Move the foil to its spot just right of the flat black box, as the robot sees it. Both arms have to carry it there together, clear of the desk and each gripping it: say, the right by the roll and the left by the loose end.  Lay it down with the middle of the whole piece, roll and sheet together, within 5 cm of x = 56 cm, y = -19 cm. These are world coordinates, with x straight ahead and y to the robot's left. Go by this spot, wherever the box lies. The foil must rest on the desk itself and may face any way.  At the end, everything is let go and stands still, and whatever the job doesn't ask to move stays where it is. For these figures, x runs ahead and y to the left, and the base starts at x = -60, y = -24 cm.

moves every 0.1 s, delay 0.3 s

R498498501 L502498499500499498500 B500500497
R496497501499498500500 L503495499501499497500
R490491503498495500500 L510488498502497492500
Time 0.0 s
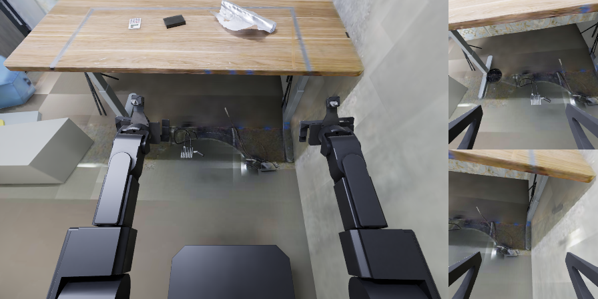C560 R576628351511552584599484497099e580606233 L440628353493553584599513500099e433606235

R487484506498494500500 L515485495501496488500
R483477510498492500500 L522482492502495484494
R481476511498491500500 L523482490502495483494
R481478512498491499495 L524483489501495482492
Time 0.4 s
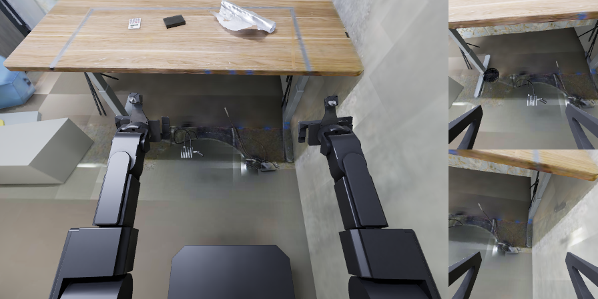C560 R574628351509555583599484500099e580606234 L442625353495553585600506502099e435606235

R480481511497491499495 L523483490501495482500
R479483510497491500500 L523485490501495482494
R480483510497491500500 L523487489500496482500
R480485510497491499500 L523490489499497482495e513501493
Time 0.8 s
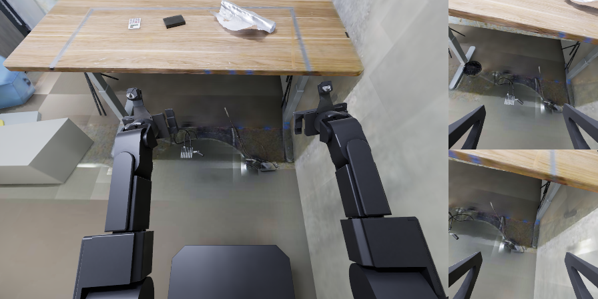C560 R566621354499560580598485512096e582604240 L451618350503553585598482508090e445608233

R481486510497491499500 L521489489499496482500e508501494
R481490509497491500500 L525491489498499484495
R482491509496491499500 L526491490498499483500
R483496508495491499494 L527492491498498482494
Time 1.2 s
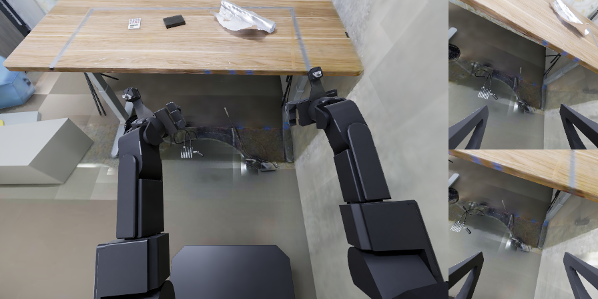C560 R558615358489564576596486525094e582603247 L460613346511551585588456515084e455609231

R483495509496491499494 L523493490497498482500e505500495
R484497508495492499495 L518495489496497482494e496501496
R484498508495492499500 L520495490496500486500
R484498508495491499500 L519495491496500484495
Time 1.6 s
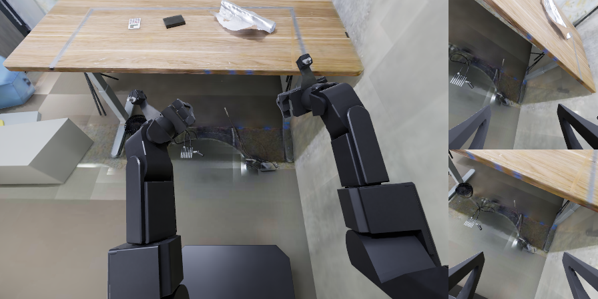C560 R550610361480567571592488537090e582600255 L470609343523550584574435518078e461609230

R483499507495491500500 L522495491496499482500e506500497
R484500507495491500500 L520497491494498482494e503500498
R484501507495491499500 L519497490494500485500
R484500507495492499495 L517496492494499484494
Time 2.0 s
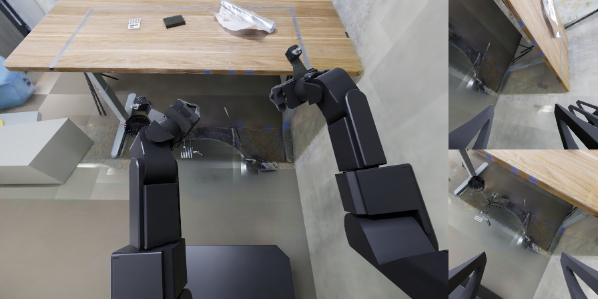C560 R543608364472571565587490549087e582597263 L478607340535547581554420524071e463609229

R484500506494492500495 L519496493494498482500e507500499
R485501505495492500500 L516497494493498482495e501500500
R485502505495492500500 L510499494494500489500
R488503502496495500500 L506498497497500493500
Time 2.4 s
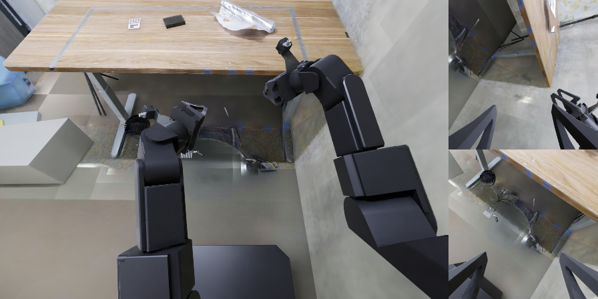C560 R538607367465575557581493559084e582593270 L486606337546544577532411532064e466609229

R489503502497496500500 L505498498497499493500
R489503500497495500500 L507498498495498490500e492501502
R489502501497495500500 L506497499496498492500e486502503
R490500502498496500500 L502499498497500497500
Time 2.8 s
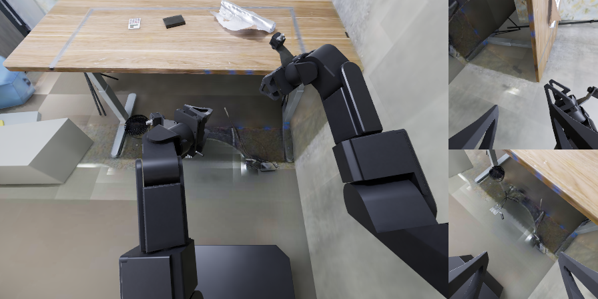C560 R535606369461577550576495565082e582590275 L490606335552543574518410540060e467609229

R489501502497495500500 L503498498497500494500
R489503501497495501500 L504496500497499494495e493501503
R491502501498496500500 L503496501497498494495e490501504
R492503499498498500500 L500496501
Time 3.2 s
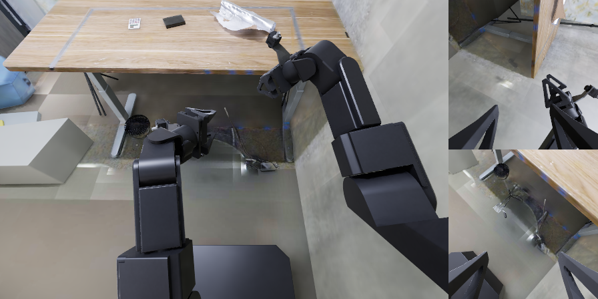C560 R533606370459579546572497569082e582588278 L494606333556541572506412546060e466609229

R493502499 L499497502500500500500
R493502499 L500497502
R494501499 L500497502e490501504
R494501499 L500496503e490501504
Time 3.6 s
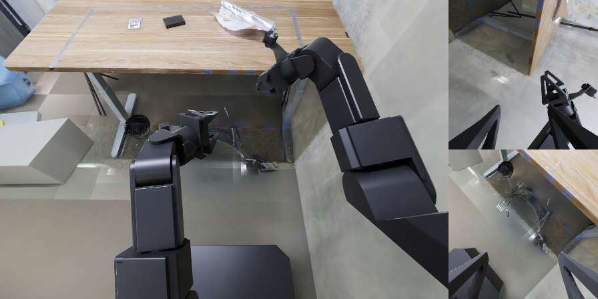C560 R531606370458580543570498572082e581586280 L495605333559539571497414550056e465609229

R494501499 L498498502502501503500
R496501499 L499498502
hold
hold
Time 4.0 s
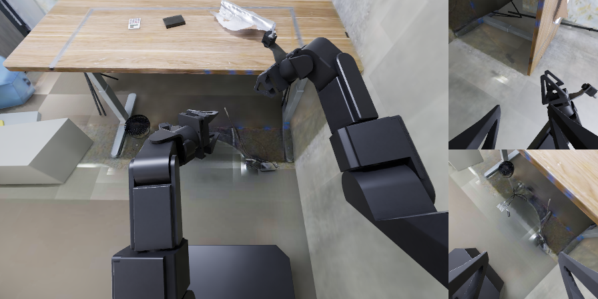C560 R530606370457580543570499572082e581586280 L495605333558539571497414550056e463609229

B505499500
B510499500
B515498500
B519497500
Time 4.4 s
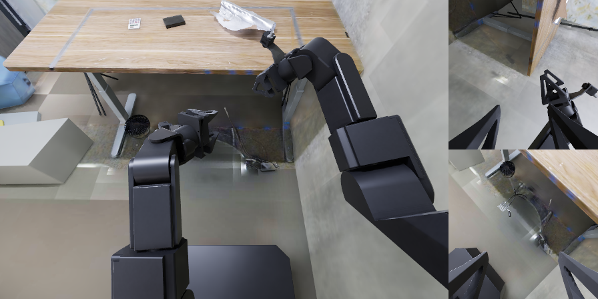C560 R530606370457580542569499572082e581586281 L495605333558539571498413550056e463609230

B520496500
B520496500
B520496500
B520496500
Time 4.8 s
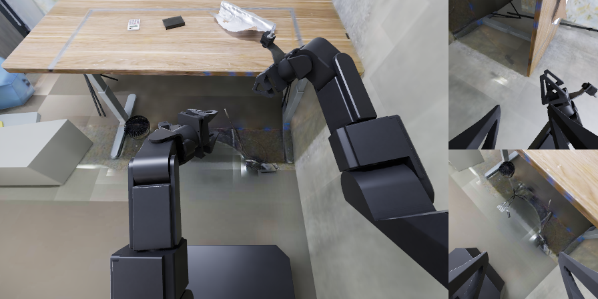C560 R530606370457580542569499572082e581586280 L495605333558539571498413550056e462609230

B520496500
B520496500
B520496500
B520496500
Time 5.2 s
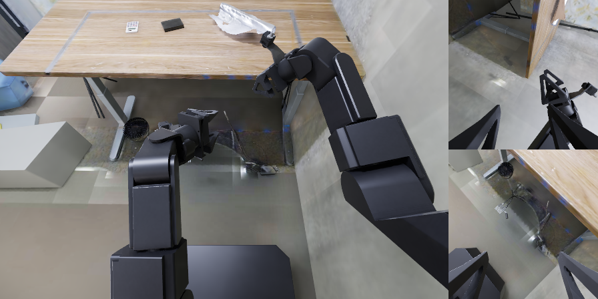C560 R530606370457580542569499572082e581586280 L495605333559539571498413550056e462609230

B520496500
B520496500
B520496500
B520496500
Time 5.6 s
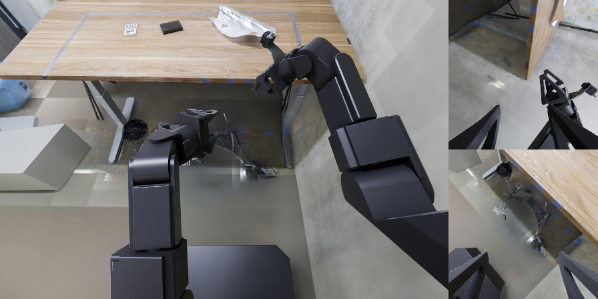C560 R530606370457580542569499572082e581586280 L495605333559539571498413550056e462609230

B520496500
B519496500
B519496500
B519496500
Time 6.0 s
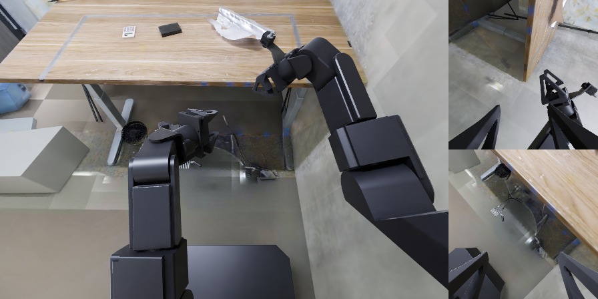C560 R530606370457580542569499572082e581586280 L495605333559539571498413550056e462609230

B520496500
B520496500
B520496500
B520495500
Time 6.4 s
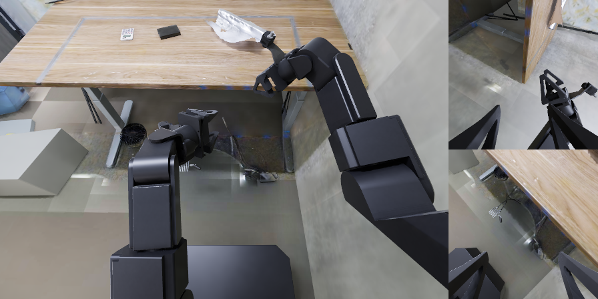C560 R530606370457580542569499572082e581586280 L495605333559539571498413550056e462609230

B520495500
B520495500
B520496500
B520496500
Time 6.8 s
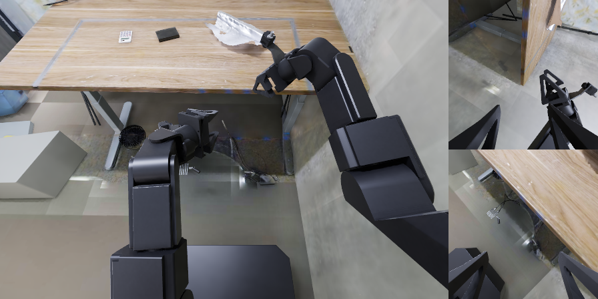C560 R530606370457580542569499572082e581586280 L495605333559539571498413550056e462609230

B520496500
B520496500
B520496500
B520496500
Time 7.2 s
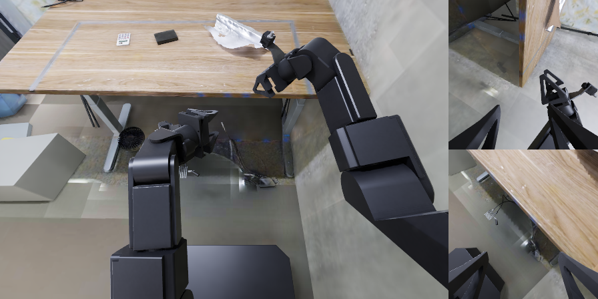C560 R530606370457580542569499572082e581586280 L495605333559539571498413550056e462609230

B520496500
B520496500
B520496500
B520496500
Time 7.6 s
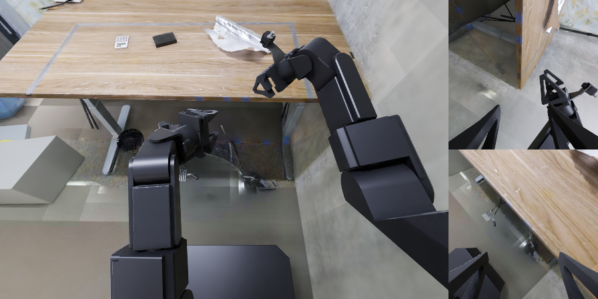C560 R530606370457580542569499572082e581586280 L495605333559539571498413550056e462609230

B520496500
B520496500
B520496500
B520496500
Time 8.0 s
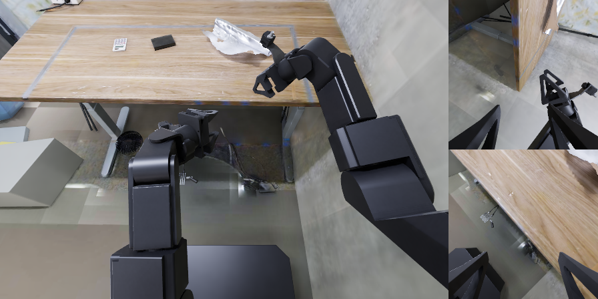C560 R530606370457580542569499572082e581586280 L495605333559539571498413550056e462609230

B519496500
B519496500
B519496500
B520496500
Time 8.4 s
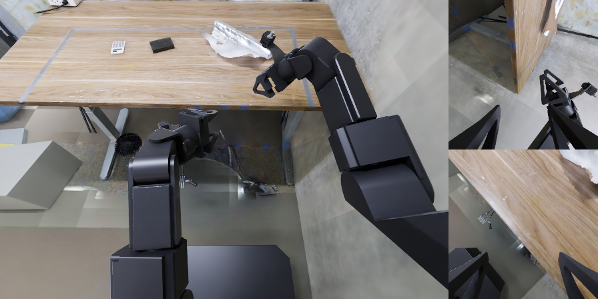C560 R530606370457580542569499572082e581586280 L495605333559539571498413550056e462609230

B520496500
B520496500
B520496500
B520496500
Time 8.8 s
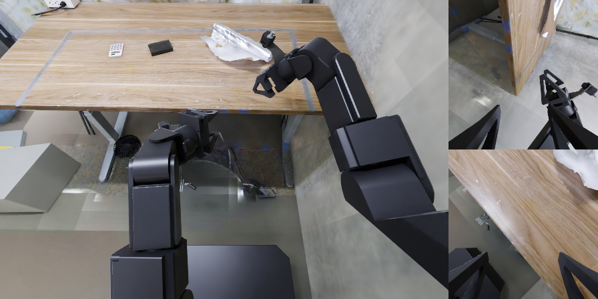C560 R530606370457580542569499572082e581586280 L495605333559539571498413550056e462609230

B520496500
B520496500
B520496500
B520496500
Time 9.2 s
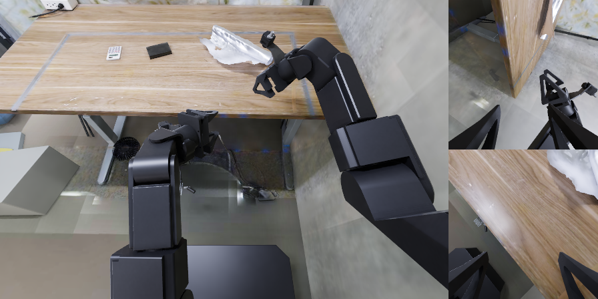C560 R530606370457580542569499572082e581586280 L495605333559539571498413550056e462609230

B520496500
B520495500
B520495500
B520495500
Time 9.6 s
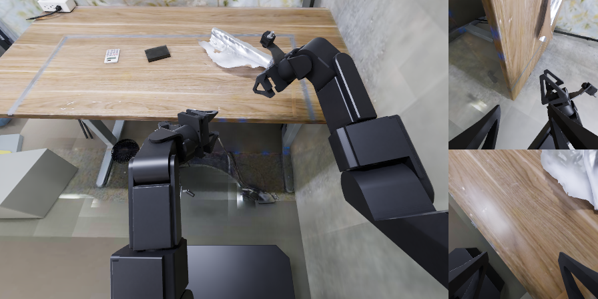C560 R530606370457580542569499572082e581586280 L495605333559539571498413550056e462609230

B520496500
B520496500
B520496500
B520496500
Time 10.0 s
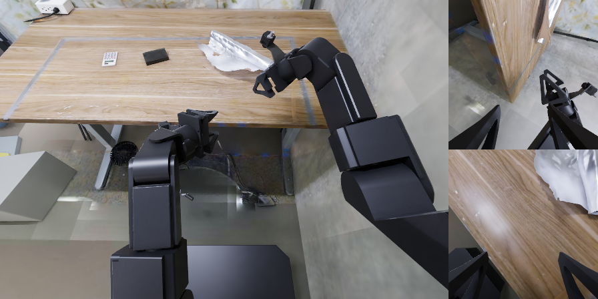C560 R530606370457580542569499572082e581586280 L495605333559539571498413550056e462609230

B520496500
B519496500
B519496500
B519496500
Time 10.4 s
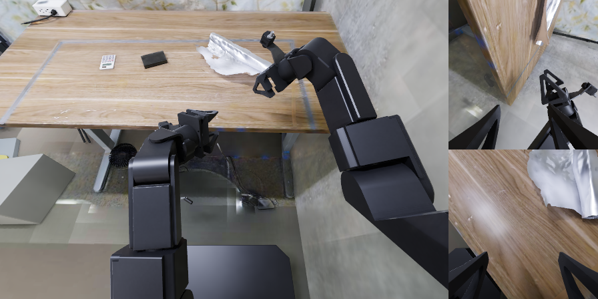C560 R530606370457580542569499572082e581586280 L495605333559539571498413550056e462609230

B520496500
B520496500
B520496500
B520496500
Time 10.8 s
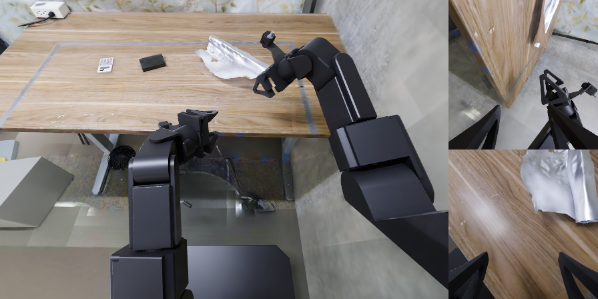C560 R530606370457580542569499572082e581586280 L495605333559539571498413550056e462609230

B520496500
B520496500
B520496500
B520496500
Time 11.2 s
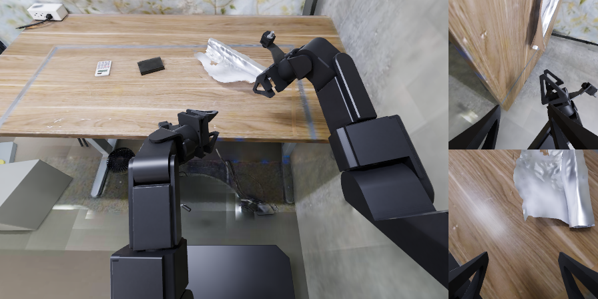C560 R530606370457580542569499572082e581586280 L495605333559539571498413550056e462609230

B520496500
B520496500
B520496500
B520496500
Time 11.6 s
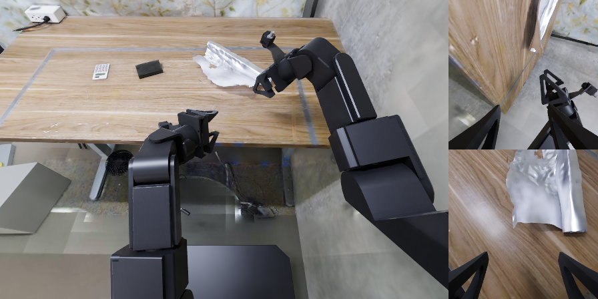C560 R530606370457580542569499572082e581586280 L495605333559539571498413550056e462609230

B520496500
B520496500
B520496500
B520496500
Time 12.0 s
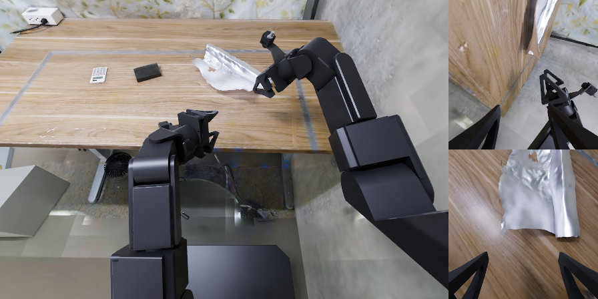C560 R530606370457580542569499572082e581586280 L495605333559539571498413550056e462609230

B519496500
B519496500
B519496500
B520495500
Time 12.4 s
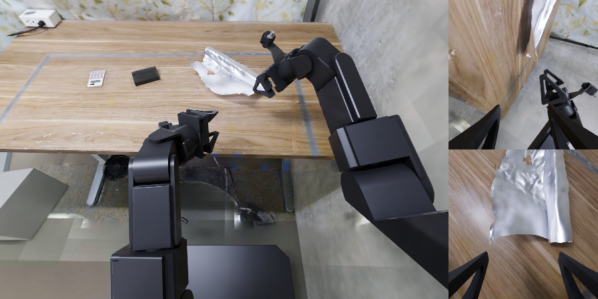C560 R530606370457580542569499572082e581586280 L495605333559539571498413550056e462609230

B520495500
B520495500
B520496500
B520496500
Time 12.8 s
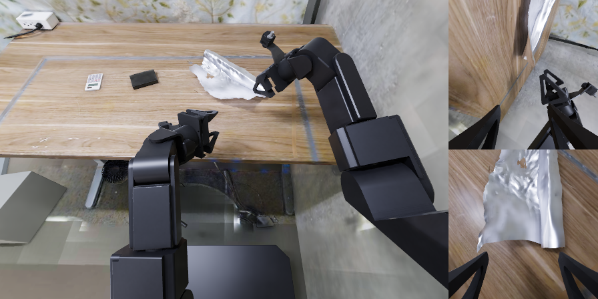C560 R530606370457580542569499572082e581586280 L495605333559539571498413550056e462609230

B520496500
B520496500
B520496500
B520496500
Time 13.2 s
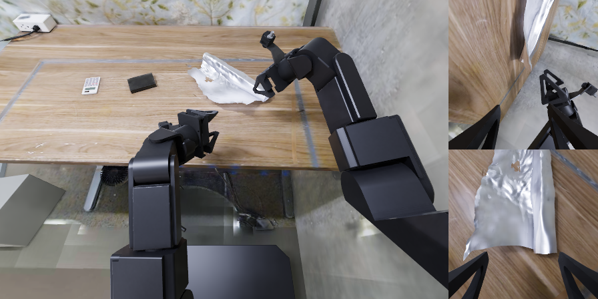C560 R530606370457580542569499572082e581586280 L495605333559539571498413550056e462609230

B520496500
B520496500
B520496500
B520496500
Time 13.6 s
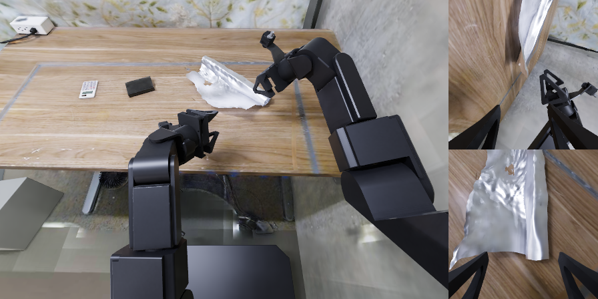C560 R530606370457580542569499572082e581586280 L495605333559539571498413550056e462609230

B520496500
B520496500
B520496500
B520496500
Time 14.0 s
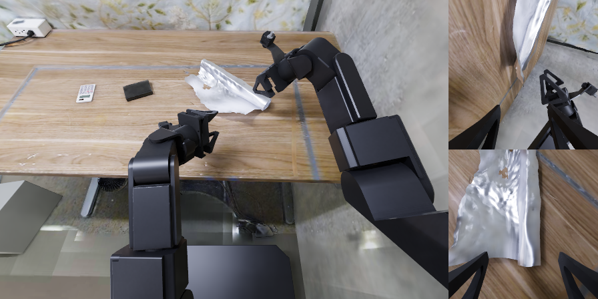C560 R530606370457580542569499572082e581586280 L495605333559539571498413550056e462609230

B520496500
B519496500
B519496500
B519496500
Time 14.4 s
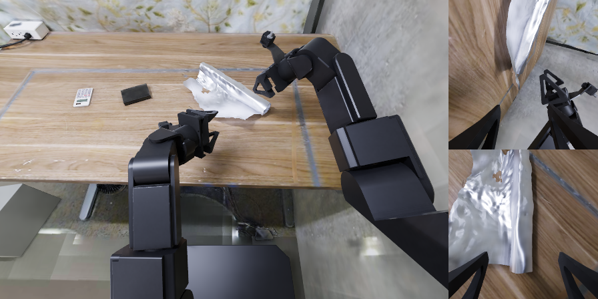C560 R530606370457580542569499572082e581586280 L495605333559539571498413550056e462609230

B515497500
B510497500
B506498500
hold
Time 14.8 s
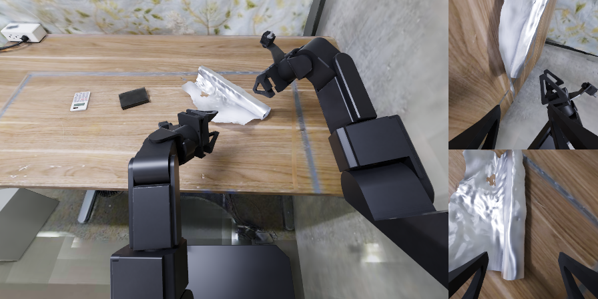C560 R530606370457580542569499572082e581586280 L495605333559539571498413550056e462609229

hold
hold
hold
R495508496 L505509500498501501500
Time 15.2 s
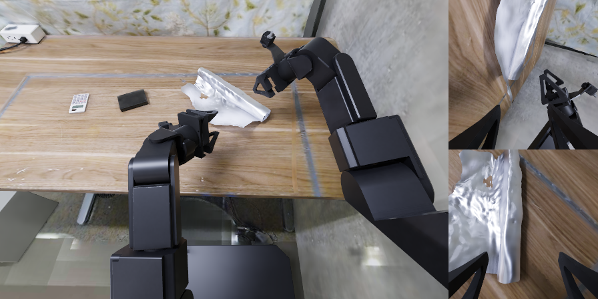C560 R530606370457580542569499572082e580586280 L495605333559539571498413550056e462609230

R490516492 L510519501496502502500
R483527491 L518528507492504504500
R480535491 L521532512488505506500e489498528
R485528493498500500500 L518520514492504505500e486498530
R489524499 L512514515497503504500
R492522504 L511516512497501502500
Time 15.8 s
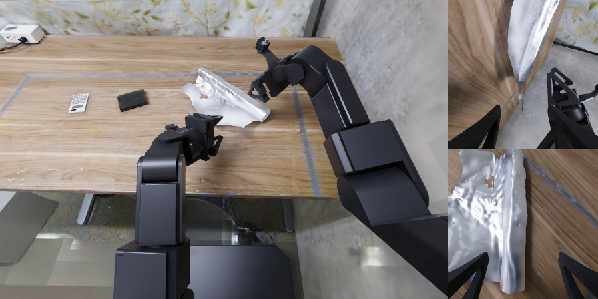C560 R525611369456579544569498572082e579588279 L499612334559546566502417556056e462609232

R491522504 L514516511497502501500
R494515503 L513508510
R495508506 L512506509e496498512
R496504508 L513505507e495498510
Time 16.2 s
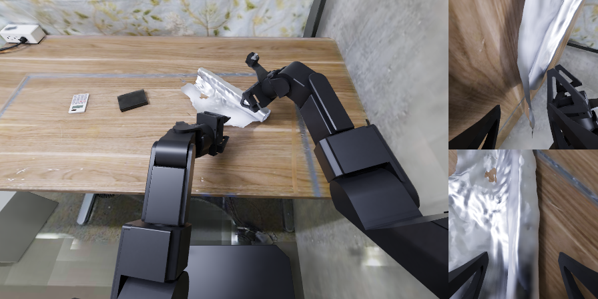C560 R521621369456579543569500572082e576589279 L503618339558553562508421560056e459608240

R496505506 L509505507
R497505505 L501507508
R497505505 L503506507
R497504505 L504505506
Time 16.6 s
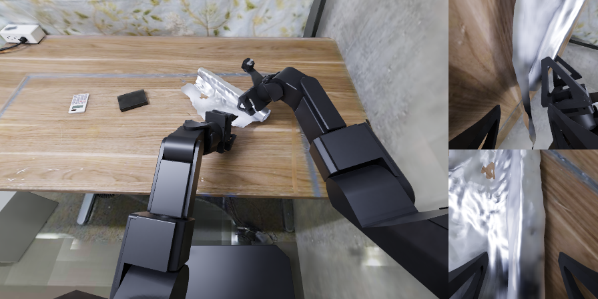C560 R519625370456579542569500572082e574588280 L509620341560552561508421561056e459607243

R496503506 L506504507e492498510
R498502504 L506502505e492498509
R500500503 L501502503
R500498503 L498502503
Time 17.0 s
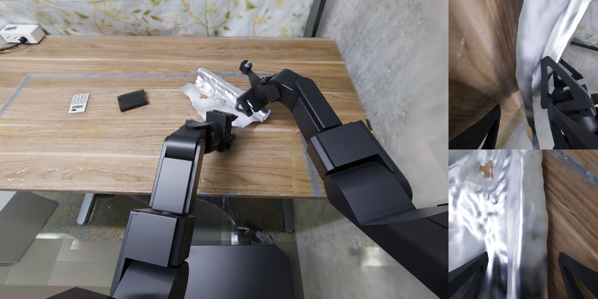C560 R517627371456580542569500572082e573588281 L509622343559553561507421561056e459607244

R500498503 L499501502
R500498503 L499501502
R500498502 L499500502
L499500502
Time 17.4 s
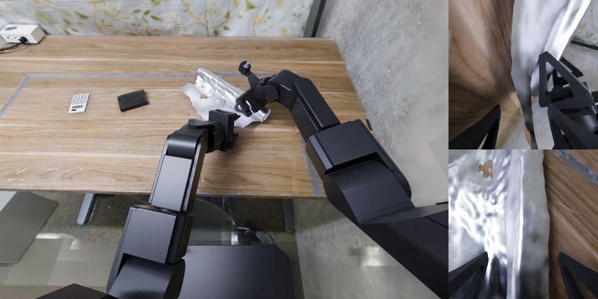C560 R517628371456580542569501572082e572587282 L511622343560553560508421561056e457607246

hold
hold
hold
hold
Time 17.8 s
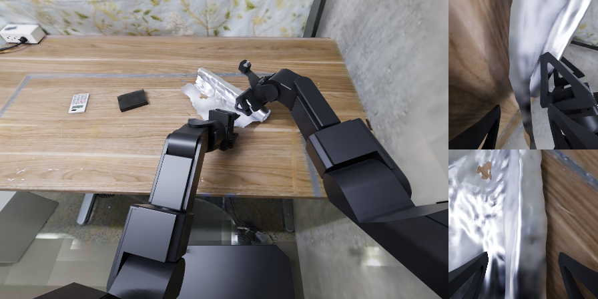C560 R517628372457580542569500572082e572587282 L510622344560553560508421561056e457607246

R500500500500501500460 L500500500500500500460
R500500500500501500460 L500500500500500500460
R499500499500500500460 L500500500500500500460
R500501499499500500460 L500500500500500500478
R501501500499500500463
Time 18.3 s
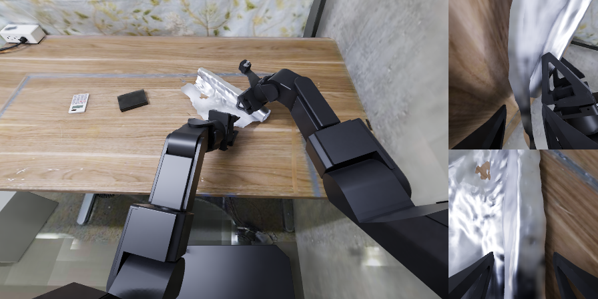C560 R517628372457580542570500571059e572587282 L510622344560553561508421561032e457607247

R500500500500500500463
R500500500500500500463
hold
R500496500 L500497500
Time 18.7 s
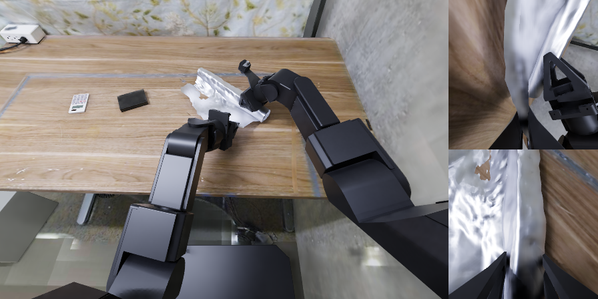C560 R517628372457580542570500572038e572587282 L510622344560552561508421560003e457607247

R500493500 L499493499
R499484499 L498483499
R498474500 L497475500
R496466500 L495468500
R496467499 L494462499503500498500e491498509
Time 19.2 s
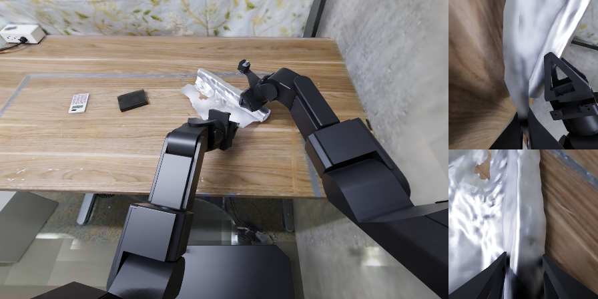C560 R517627372458581541570500572038e572587282 L510621344560554560509422562003e457607247

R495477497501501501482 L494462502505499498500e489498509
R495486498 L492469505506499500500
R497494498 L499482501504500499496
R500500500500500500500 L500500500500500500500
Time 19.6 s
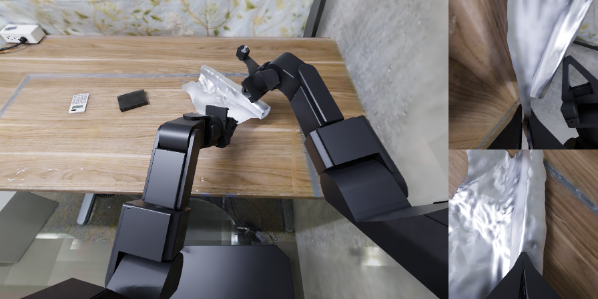C560 R515615371458581542570499572000e571587282 L508614342559556558509424564005e456606249

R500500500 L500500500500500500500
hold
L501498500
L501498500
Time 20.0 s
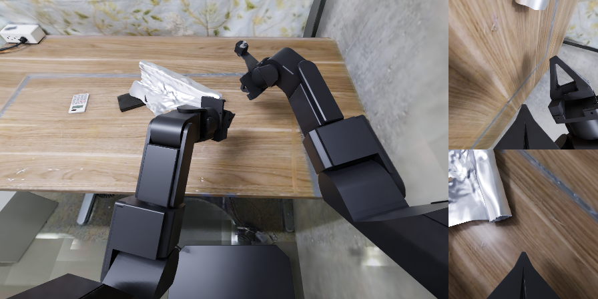C560 R514613371458581542570499572000e570587282 L506609343558554561509421561000e454606251

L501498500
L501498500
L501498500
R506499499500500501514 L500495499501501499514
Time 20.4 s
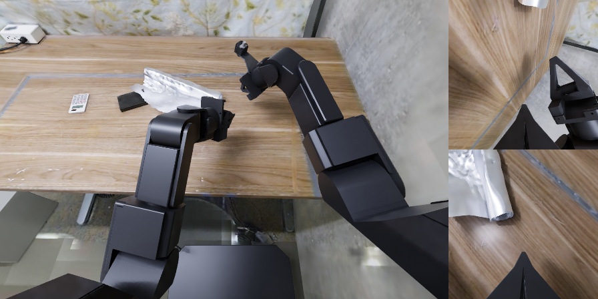C560 R514613371458581542570499572000e570587282 L506609343558554561509421561000e454606251

R512496499499500502512 L500493497500501499509
R526491500498502502539 L498487495501501498527
R539488501497503502529 L499480494502502497519
R535492503499503501518 L497484497502501498512
R534495503499503501532 L496485497502501498522
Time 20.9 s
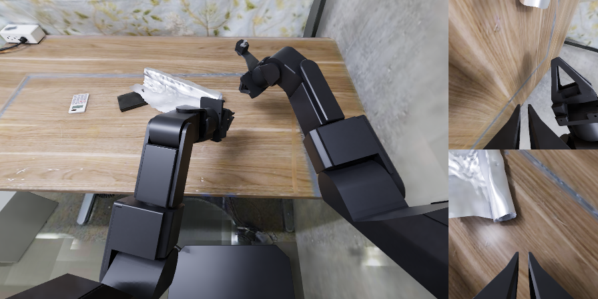C560 R514611370456580540569502572017e571587282 L506608342558554560509422562012e453606251

R530494500498501502530 L496485495501501497522e491499501
R533494502498502501519 L495485496502500498513e490499501
R533497502498503500513 L492488498502500500509
R525497502499502501511 L496490496501501498508
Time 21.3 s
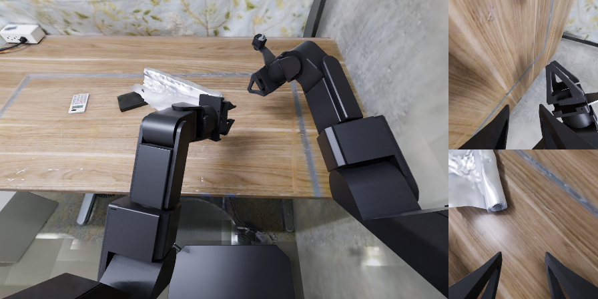C560 R524608369453580537570508571058e576587281 L507603339562552558509421561040e452605251

R521497502500501501507e519493500 L497490497502500498505
R521498502e520492500 L496492497
R520500502499501498500 L495495497
R513498501 L495497497500500498500
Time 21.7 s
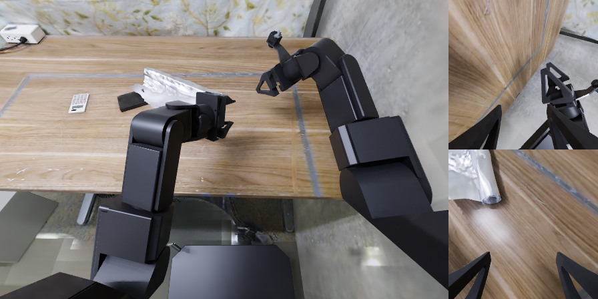C560 R532607369451579536571512570077e581586280 L506600338564551558509420560053e449605251

R512498502 L495497497
R515498502 L494498498
R517498502499501499500 L496497497
R514498503e516492502 L496498498e493500498
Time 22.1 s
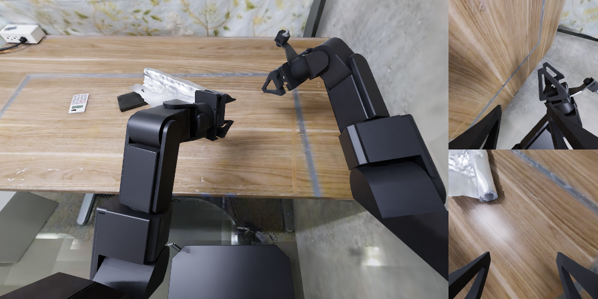C560 R536607369450579535571513569078e585585280 L505597337565550558508420559054e449605251

R511498504e514492502 L497498499e493500498
R511500502 L493502500
R507501501 L498501499
R506501501
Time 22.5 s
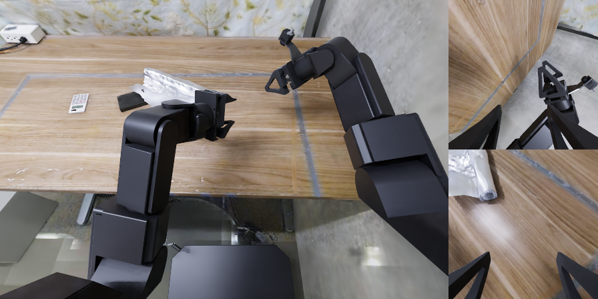C560 R538606369450579535571515569078e587584280 L506596335566549557507420560054e448605251

R506501501
R505500501
R504499501
hold
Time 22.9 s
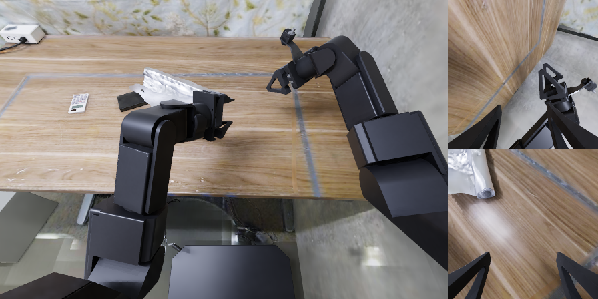C560 R539606369451580535571514569077e588583280 L505597336565549557508420560054e447605251

hold
hold
B501499506
B502498512
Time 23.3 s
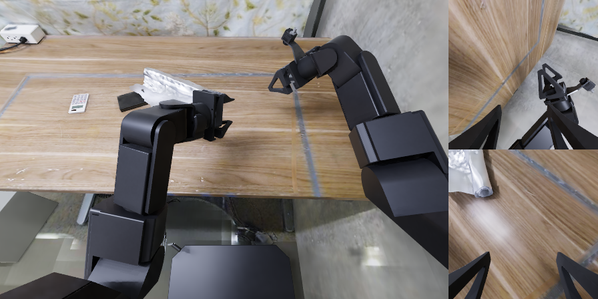C560 R540606369451580535571513569078e589583280 L505596336565549558508420559054e447605251

B503498517
B504497518
R498500500 B504497520
B505497520
B505497520
B505497520
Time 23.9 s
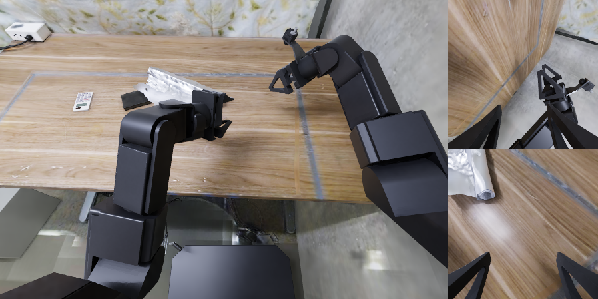C560 R541606369451580535571513569077e589583280 L505596336565549558507420559054e447605251

B504497520
B504497520
B504497520
B504497520
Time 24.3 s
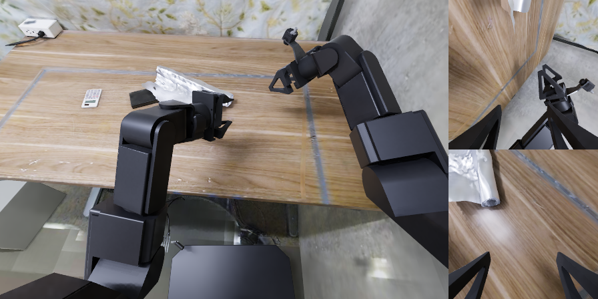C560 R541606369451580535571513569078e589583280 L505596336565549558507420559054e447605251

B504497520
B504497520
B505497520
B505497520
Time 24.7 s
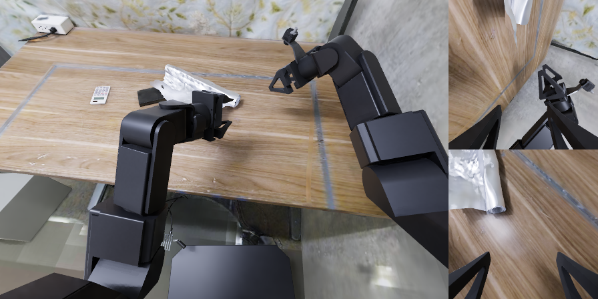C560 R541606369451580535571513569078e589583280 L505596336565549558507420559054e447605251

B505497520
B504497520
B504496520
B504496520
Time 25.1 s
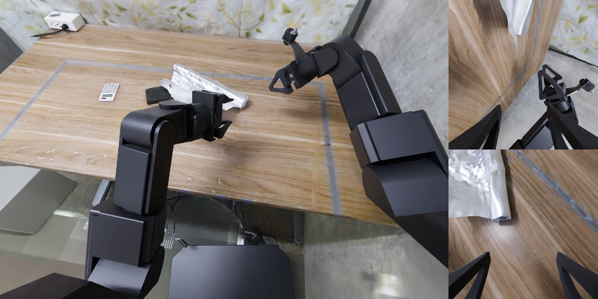C560 R541606369451580535572513569078e589583280 L505596336565549558507420559054e447605251

B504496520
B504497520
B504497520
B504497520
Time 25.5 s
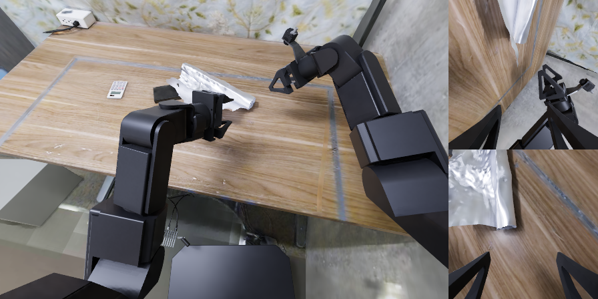C560 R541606369451580535571513569078e589583280 L505596336565549558507420559054e447605251

B504497520
B504497520
B505497520
B505497520
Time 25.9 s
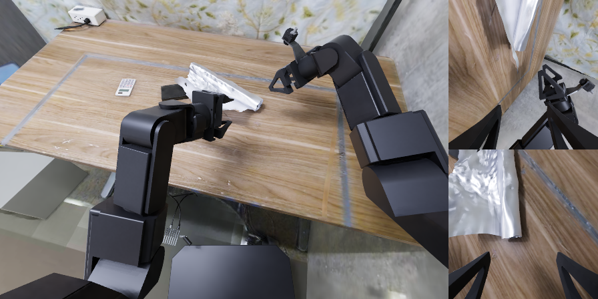C560 R541606369451580535571513569078e589583280 L505596336565549558507420559054e447605251

B505497520
B504497520
B504497520
B504496520
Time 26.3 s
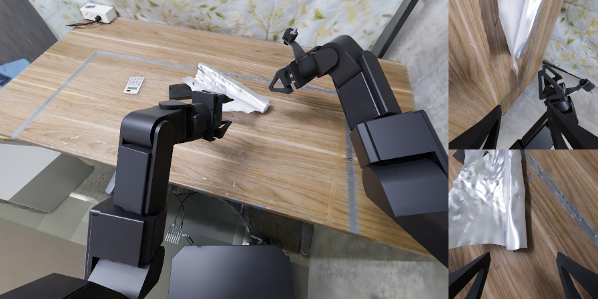C560 R541606369451580535571513569078e589583280 L505596336565549558507420559054e447605251

B503497514
B502498508
hold
hold
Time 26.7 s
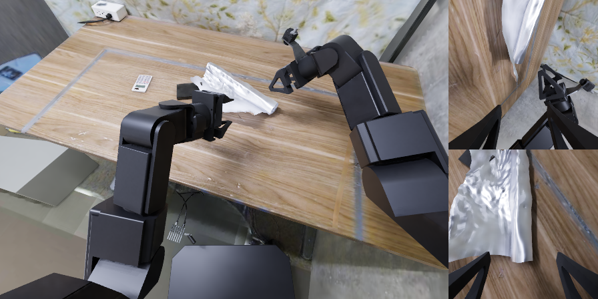C560 R541606369451580535571513569078e589583280 L505596336565549558507420559054e447605251

hold
hold
R496507503 L502507505499501500500
R492514506 L505515510498501501500
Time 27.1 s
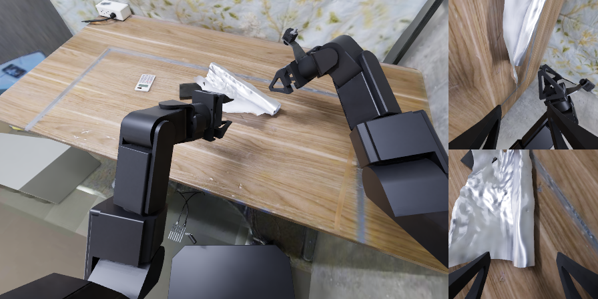C560 R541606369451580535571513569078e589582280 L505596336565549558507420559054e447605251

R486523508 L510527515493502505500
R480527509498499501500 L516532518490504507500
R483521505498499501500 L515519517493504505500
R486522506 L518517517495503503500
R486523508 L523520514495503503500
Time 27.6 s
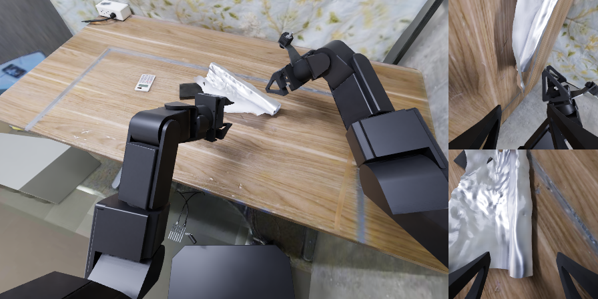C560 R538611372451579536572513568078e588582282 L506603339564554555510423563054e447604253

R485521505497499501500 L523518512495504502500
R487517503 L520512511498503501500
R491515504 L516510511
R491514503 L518510508
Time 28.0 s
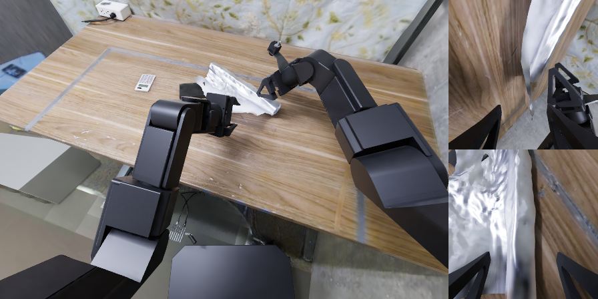C560 R533619376451579536572514569078e584580286 L510611344562561549515429569054e449602260

R490511501 L516506507e502495511
R491509501 L513503506e499495511
R493507502 L510503506
R493507502 L506504507
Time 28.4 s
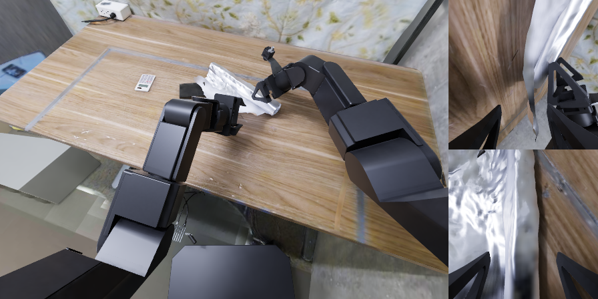C560 R530624377450579535571515568078e581578289 L515616348562562548516430569054e451601263

R493507501 L507504506
R493506500 L506502505
R494505500 L507501505
R493505501 L509500506
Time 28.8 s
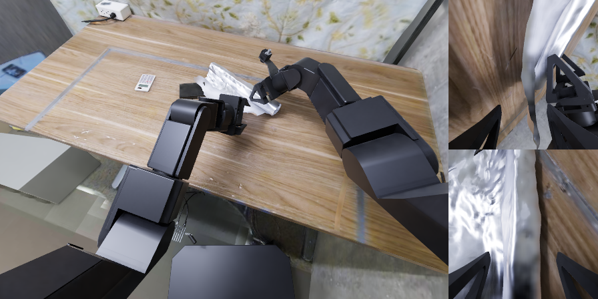C560 R529626379450579535571515568078e579577290 L517618349563561547516430569054e451600265

R493503501 L509499505
R495502499 L508497503e499496508
R496501499 L508496502e498497507
R496501499 L505497502
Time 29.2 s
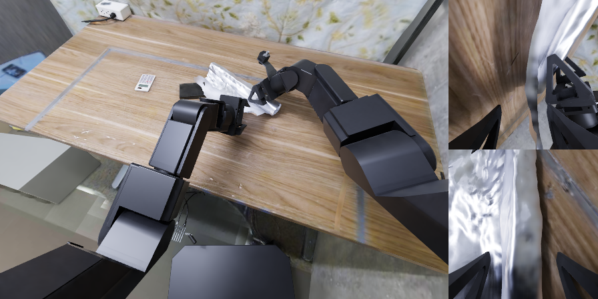C560 R528628379450579535571515568078e579577291 L518620350563562547516430570054e451600265

R497501499 L501498504
R496501499 L501498503
R497501499 L501498503
R497501499
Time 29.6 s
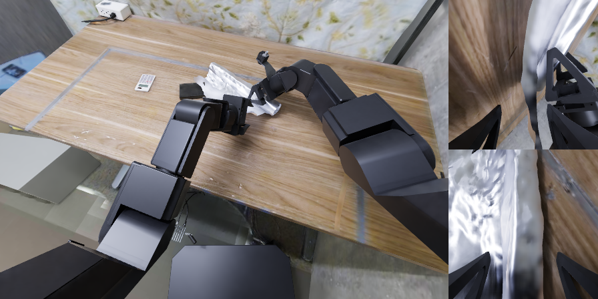C560 R528628379450580534571515568078e578576292 L520619350564561547516430569054e451599266

hold
hold
hold
hold
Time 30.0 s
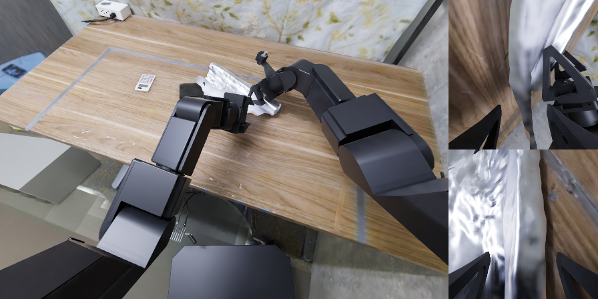C560 R527628379450579534571515569078e578576292 L520618351564561547517430569054e452599267

R500500500500500500460 L499501500500500500460
R500500500500500500460 L499501500500500500460
R500500500500500500460 L499501500500500500460
R500501500500500500460 L499500500500500500479
R500500500500500500463
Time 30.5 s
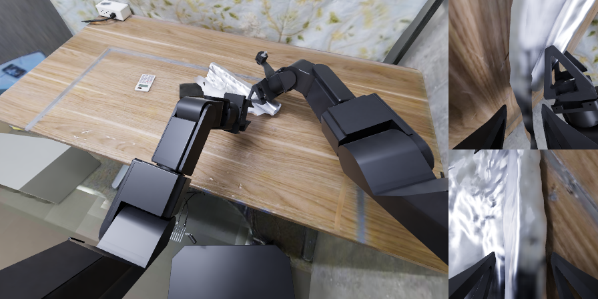C560 R527628379450579534571515569055e578576292 L520618351563561547517430569031e452599267

R500500500500500500463
R501500500500500500463
hold
hold
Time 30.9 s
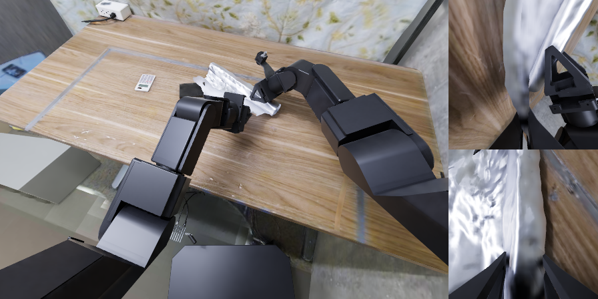C560 R527628379450579534571515569039e578576292 L520618351563561547517429568003e451599267

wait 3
R501496500 L499497500
R501492500 L499494500
R502483498501501499490 L500484498
R503473498 L501475497501500499498
R504465496505503501490 L503470494503502497498
R509464492505504500490 L506467492504503496498
R509470492506504500490 L505476492503503497498
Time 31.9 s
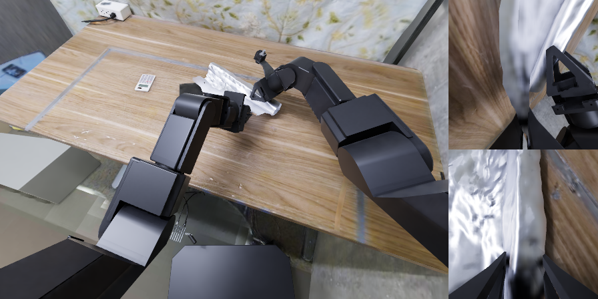C560 R526625377452582532571515569039e578578290 L520615349563563546519430569002e451598268

R507478494505503500490 L504484493503502497498
R505489496503502500490 L502492496502501497498
R503495498 L501496499
R503500498
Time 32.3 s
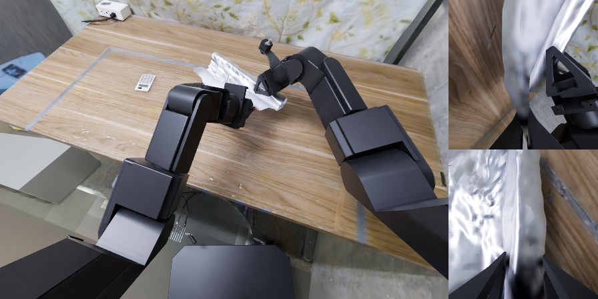C560 R529615374455581538575511566039e580583285 L521606347566560546520428566003e451598268

R503500498 L502501499
R503500498
R502500499
R502501499 L501501498
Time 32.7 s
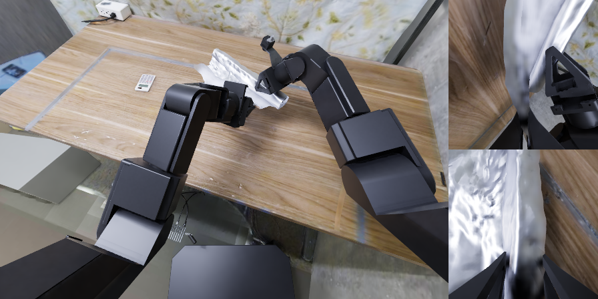C560 R529613374455580540575510565039e581584283 L521604346567558546520426565003e451598268

R501501499 L501501498
hold
hold
hold
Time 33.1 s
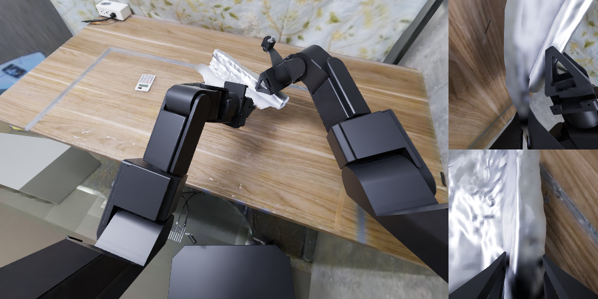C560 R529613374455580540576510565039e581584283 L521604346567558546519426565003e451599268

hold
R504499496 L502500496500501500498
R506499492501502499490 L503501492501503499498
R513499480502506499490 L506501482502506498498
R516499470503509498490 L507503473502509499498
R509498477503505499490 L503504479502506501498
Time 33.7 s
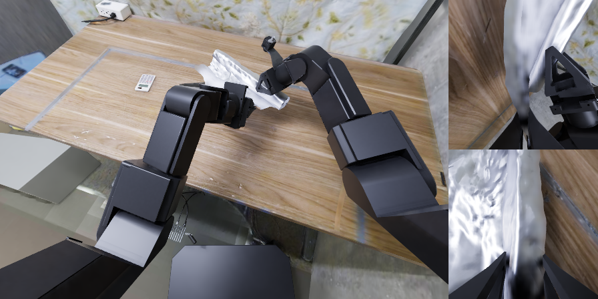C560 R530613373456580540576510564039e581585281 L521604345568557546519426565002e450599267

R509497479503505498490 L504503480503506500498
R513496475503507497490 L506501478504509498498
R511498474503507498490 L505504476503509500498
R511510472502506498490 L505515476502508500498
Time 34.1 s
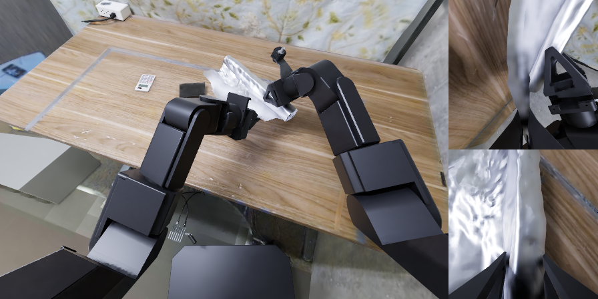C560 R535613364461580546582507557039e584592270 L524605337574554540521425562002e447601263

R512511475502507498490 L505517478503508499498
R509513477501505499490 L503517481501506500498
R504519486 L502522488500504501498
R501518495500501499490 L501521496
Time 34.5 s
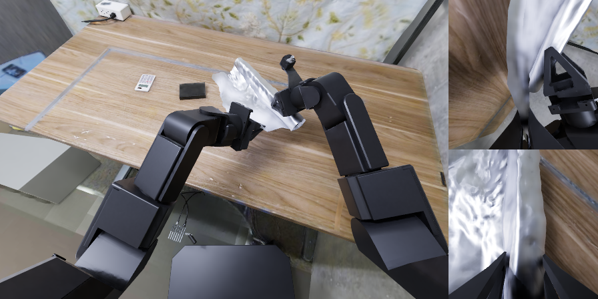C560 R541613355470579553588502548039e585597260 L526607329580549535525421556002e442601259

R501522496 L500523497
R499521495e503501495 L499523496499501503498
R499520496 L498521496499501503498
R499516498 L499518497
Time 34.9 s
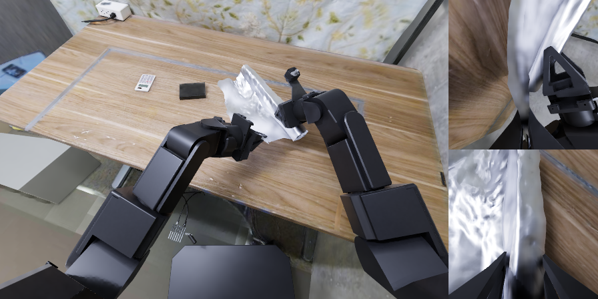C560 R543618350472578556589500545039e586599253 L528612325582547532525419553002e439602256

R499516497 L499517497
R498516497 L498517497
R498515497 L498516497
R498514498 L498516497e501502496
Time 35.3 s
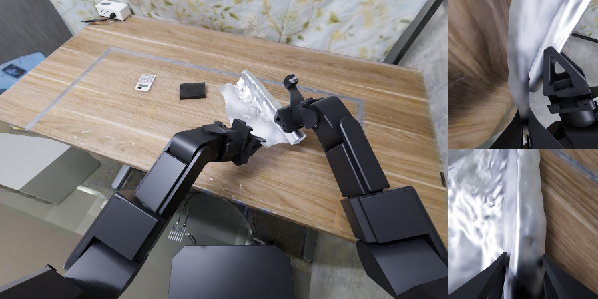C560 R544623350473579555590500544039e587600252 L528617325582547532525419553002e439602255

R498514498 L498516498
R499511498 L499512498
R499508498 L499509499
R499506499 L500506499
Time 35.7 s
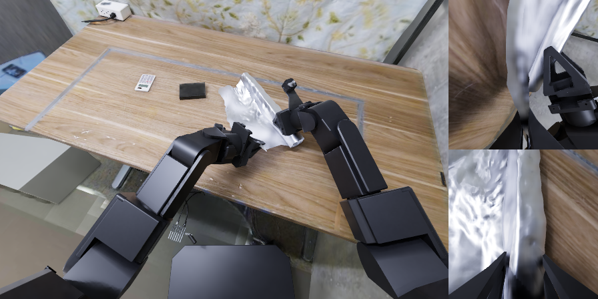C560 R543626350472579555590500544039e587600251 L528620325582547532526419552002e439603254

R499505499 L500506499
R499505499 L500506499
R499505499 L500506499
R499504499 L499505499
R499503500 L499503500
R500502500 L500502500
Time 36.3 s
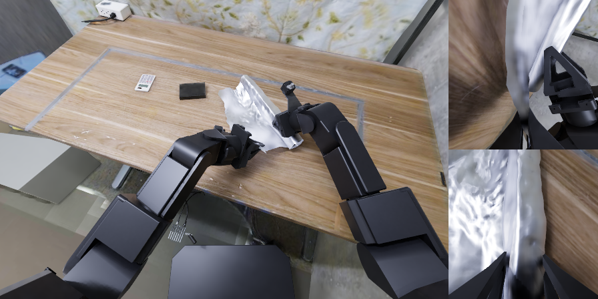C560 R543627349472579555589500545039e587600251 L528621324582548531527420553002e439603254

hold
hold
hold
R500501500500501500529 L500501500500500500540
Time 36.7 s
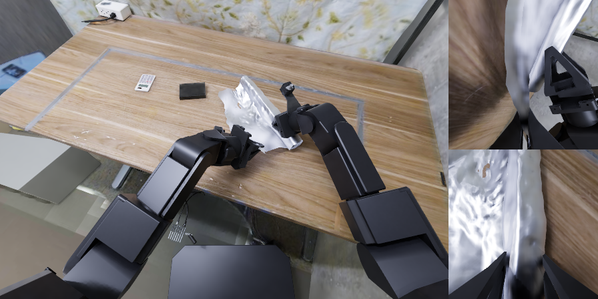C560 R543628349473579554589500545039e587600251 L527622324582548531527420553002e439603254

R500501500501501500529 L500501500500500500540
R499501499500500500526 L501499499500501499533
R499501498500500500507 L502496499500501499513
L502496500
L502496500
L501496501
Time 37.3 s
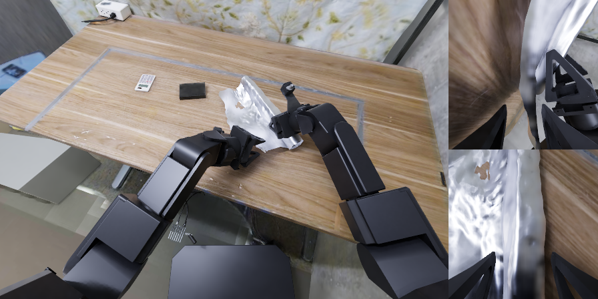C560 R544628350474579555590499544065e587600251 L527624324581550531528421554042e439603254

L501497501
R501495498 L495494499
R502491495 L490491496
R505481489 L478485494
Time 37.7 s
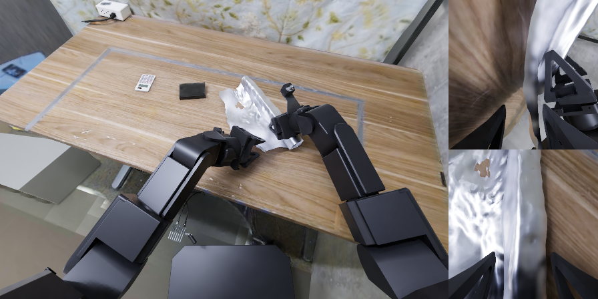C560 R544629349474580554590500544065e587600251 L527624324581550531528421554043e439603254

R509474486 L467484491
R510473487 L465485492
R512476490 L471484494
R511480492 L477486495
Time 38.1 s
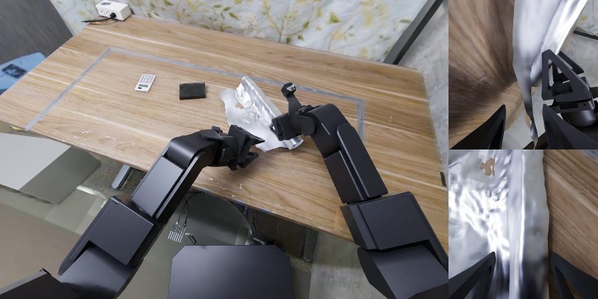C560 R543625346474580553590500544065e587600249 L524620322582550529529421554043e436602253

R509483493 L479489496
R508486494 L481493496
R508489495 L484494497
R507491495 L486496498
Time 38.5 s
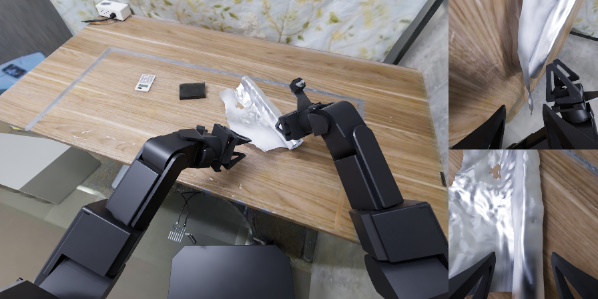C560 R546618341473580554590500544065e590600246 L515614319582550530529421554043e429601249

R507494497 L489497500e498501492
R506494498e512495500 L490498499e498502492
R506494497e513494501 L490497500
R506493496 L492495498
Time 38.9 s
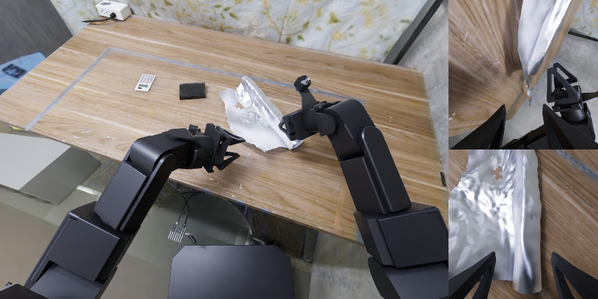C560 R547614339473579555590500544065e591600244 L511612317582549530529420553043e426601247

R502492497 L489496499
R502495497 L490499499
R502497498 L492501500
R503499499 L494501500
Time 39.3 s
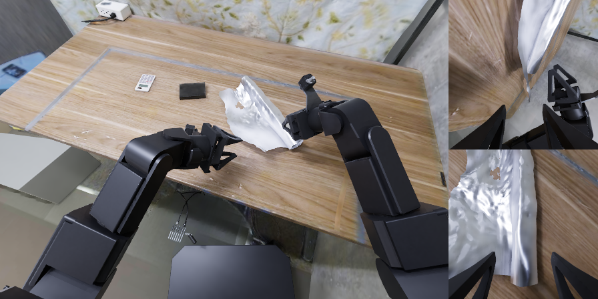C560 R549612338474579555590500543065e593599244 L509610317582549530528420553043e425601246

R503499499 L494501500
R503499499 L495501500
R503499499 L497501501
R502500500
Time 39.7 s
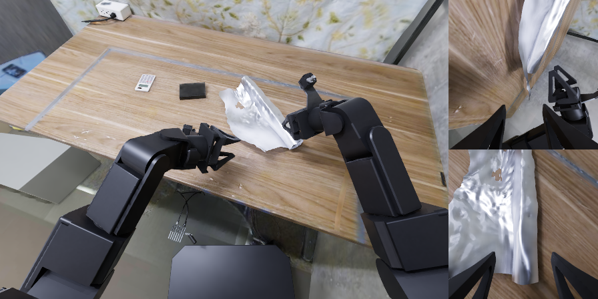C560 R548612338474579555590500543065e594599244 L508610317581549531528420554043e424601246

hold
hold
hold
hold
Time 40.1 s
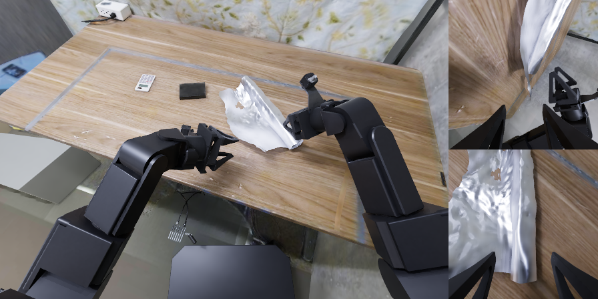C560 R549611338474579555590499543065e594599244 L507610317581550531528421554043e424601245

hold
hold
hold
hold
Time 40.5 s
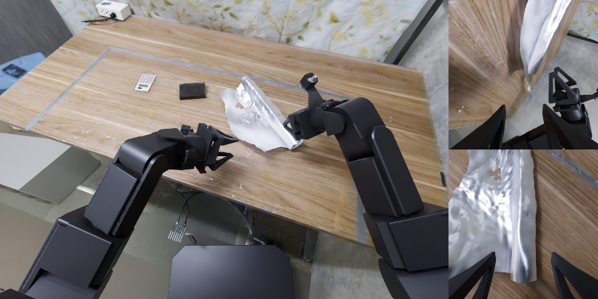C560 R549611338474579555590499544065e594599244 L507610317581550531528421554043e424601245

hold
hold
hold
hold
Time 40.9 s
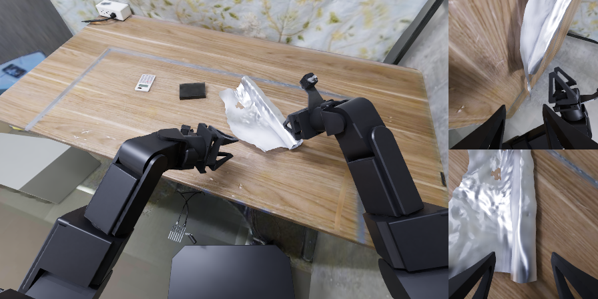C560 R549611338474579555590499544065e594599244 L507610317581550531528421554043e424601245

hold
hold
hold
hold
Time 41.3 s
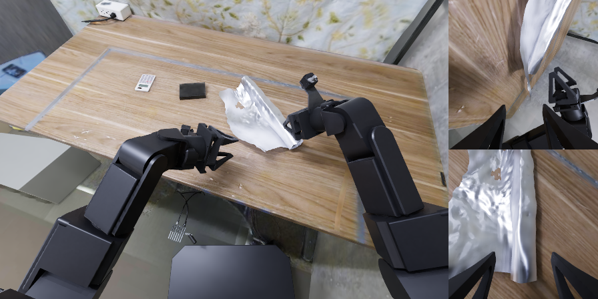C560 R549611338474579555590499544065e594599244 L507610317581550531528421554043e424601245

done
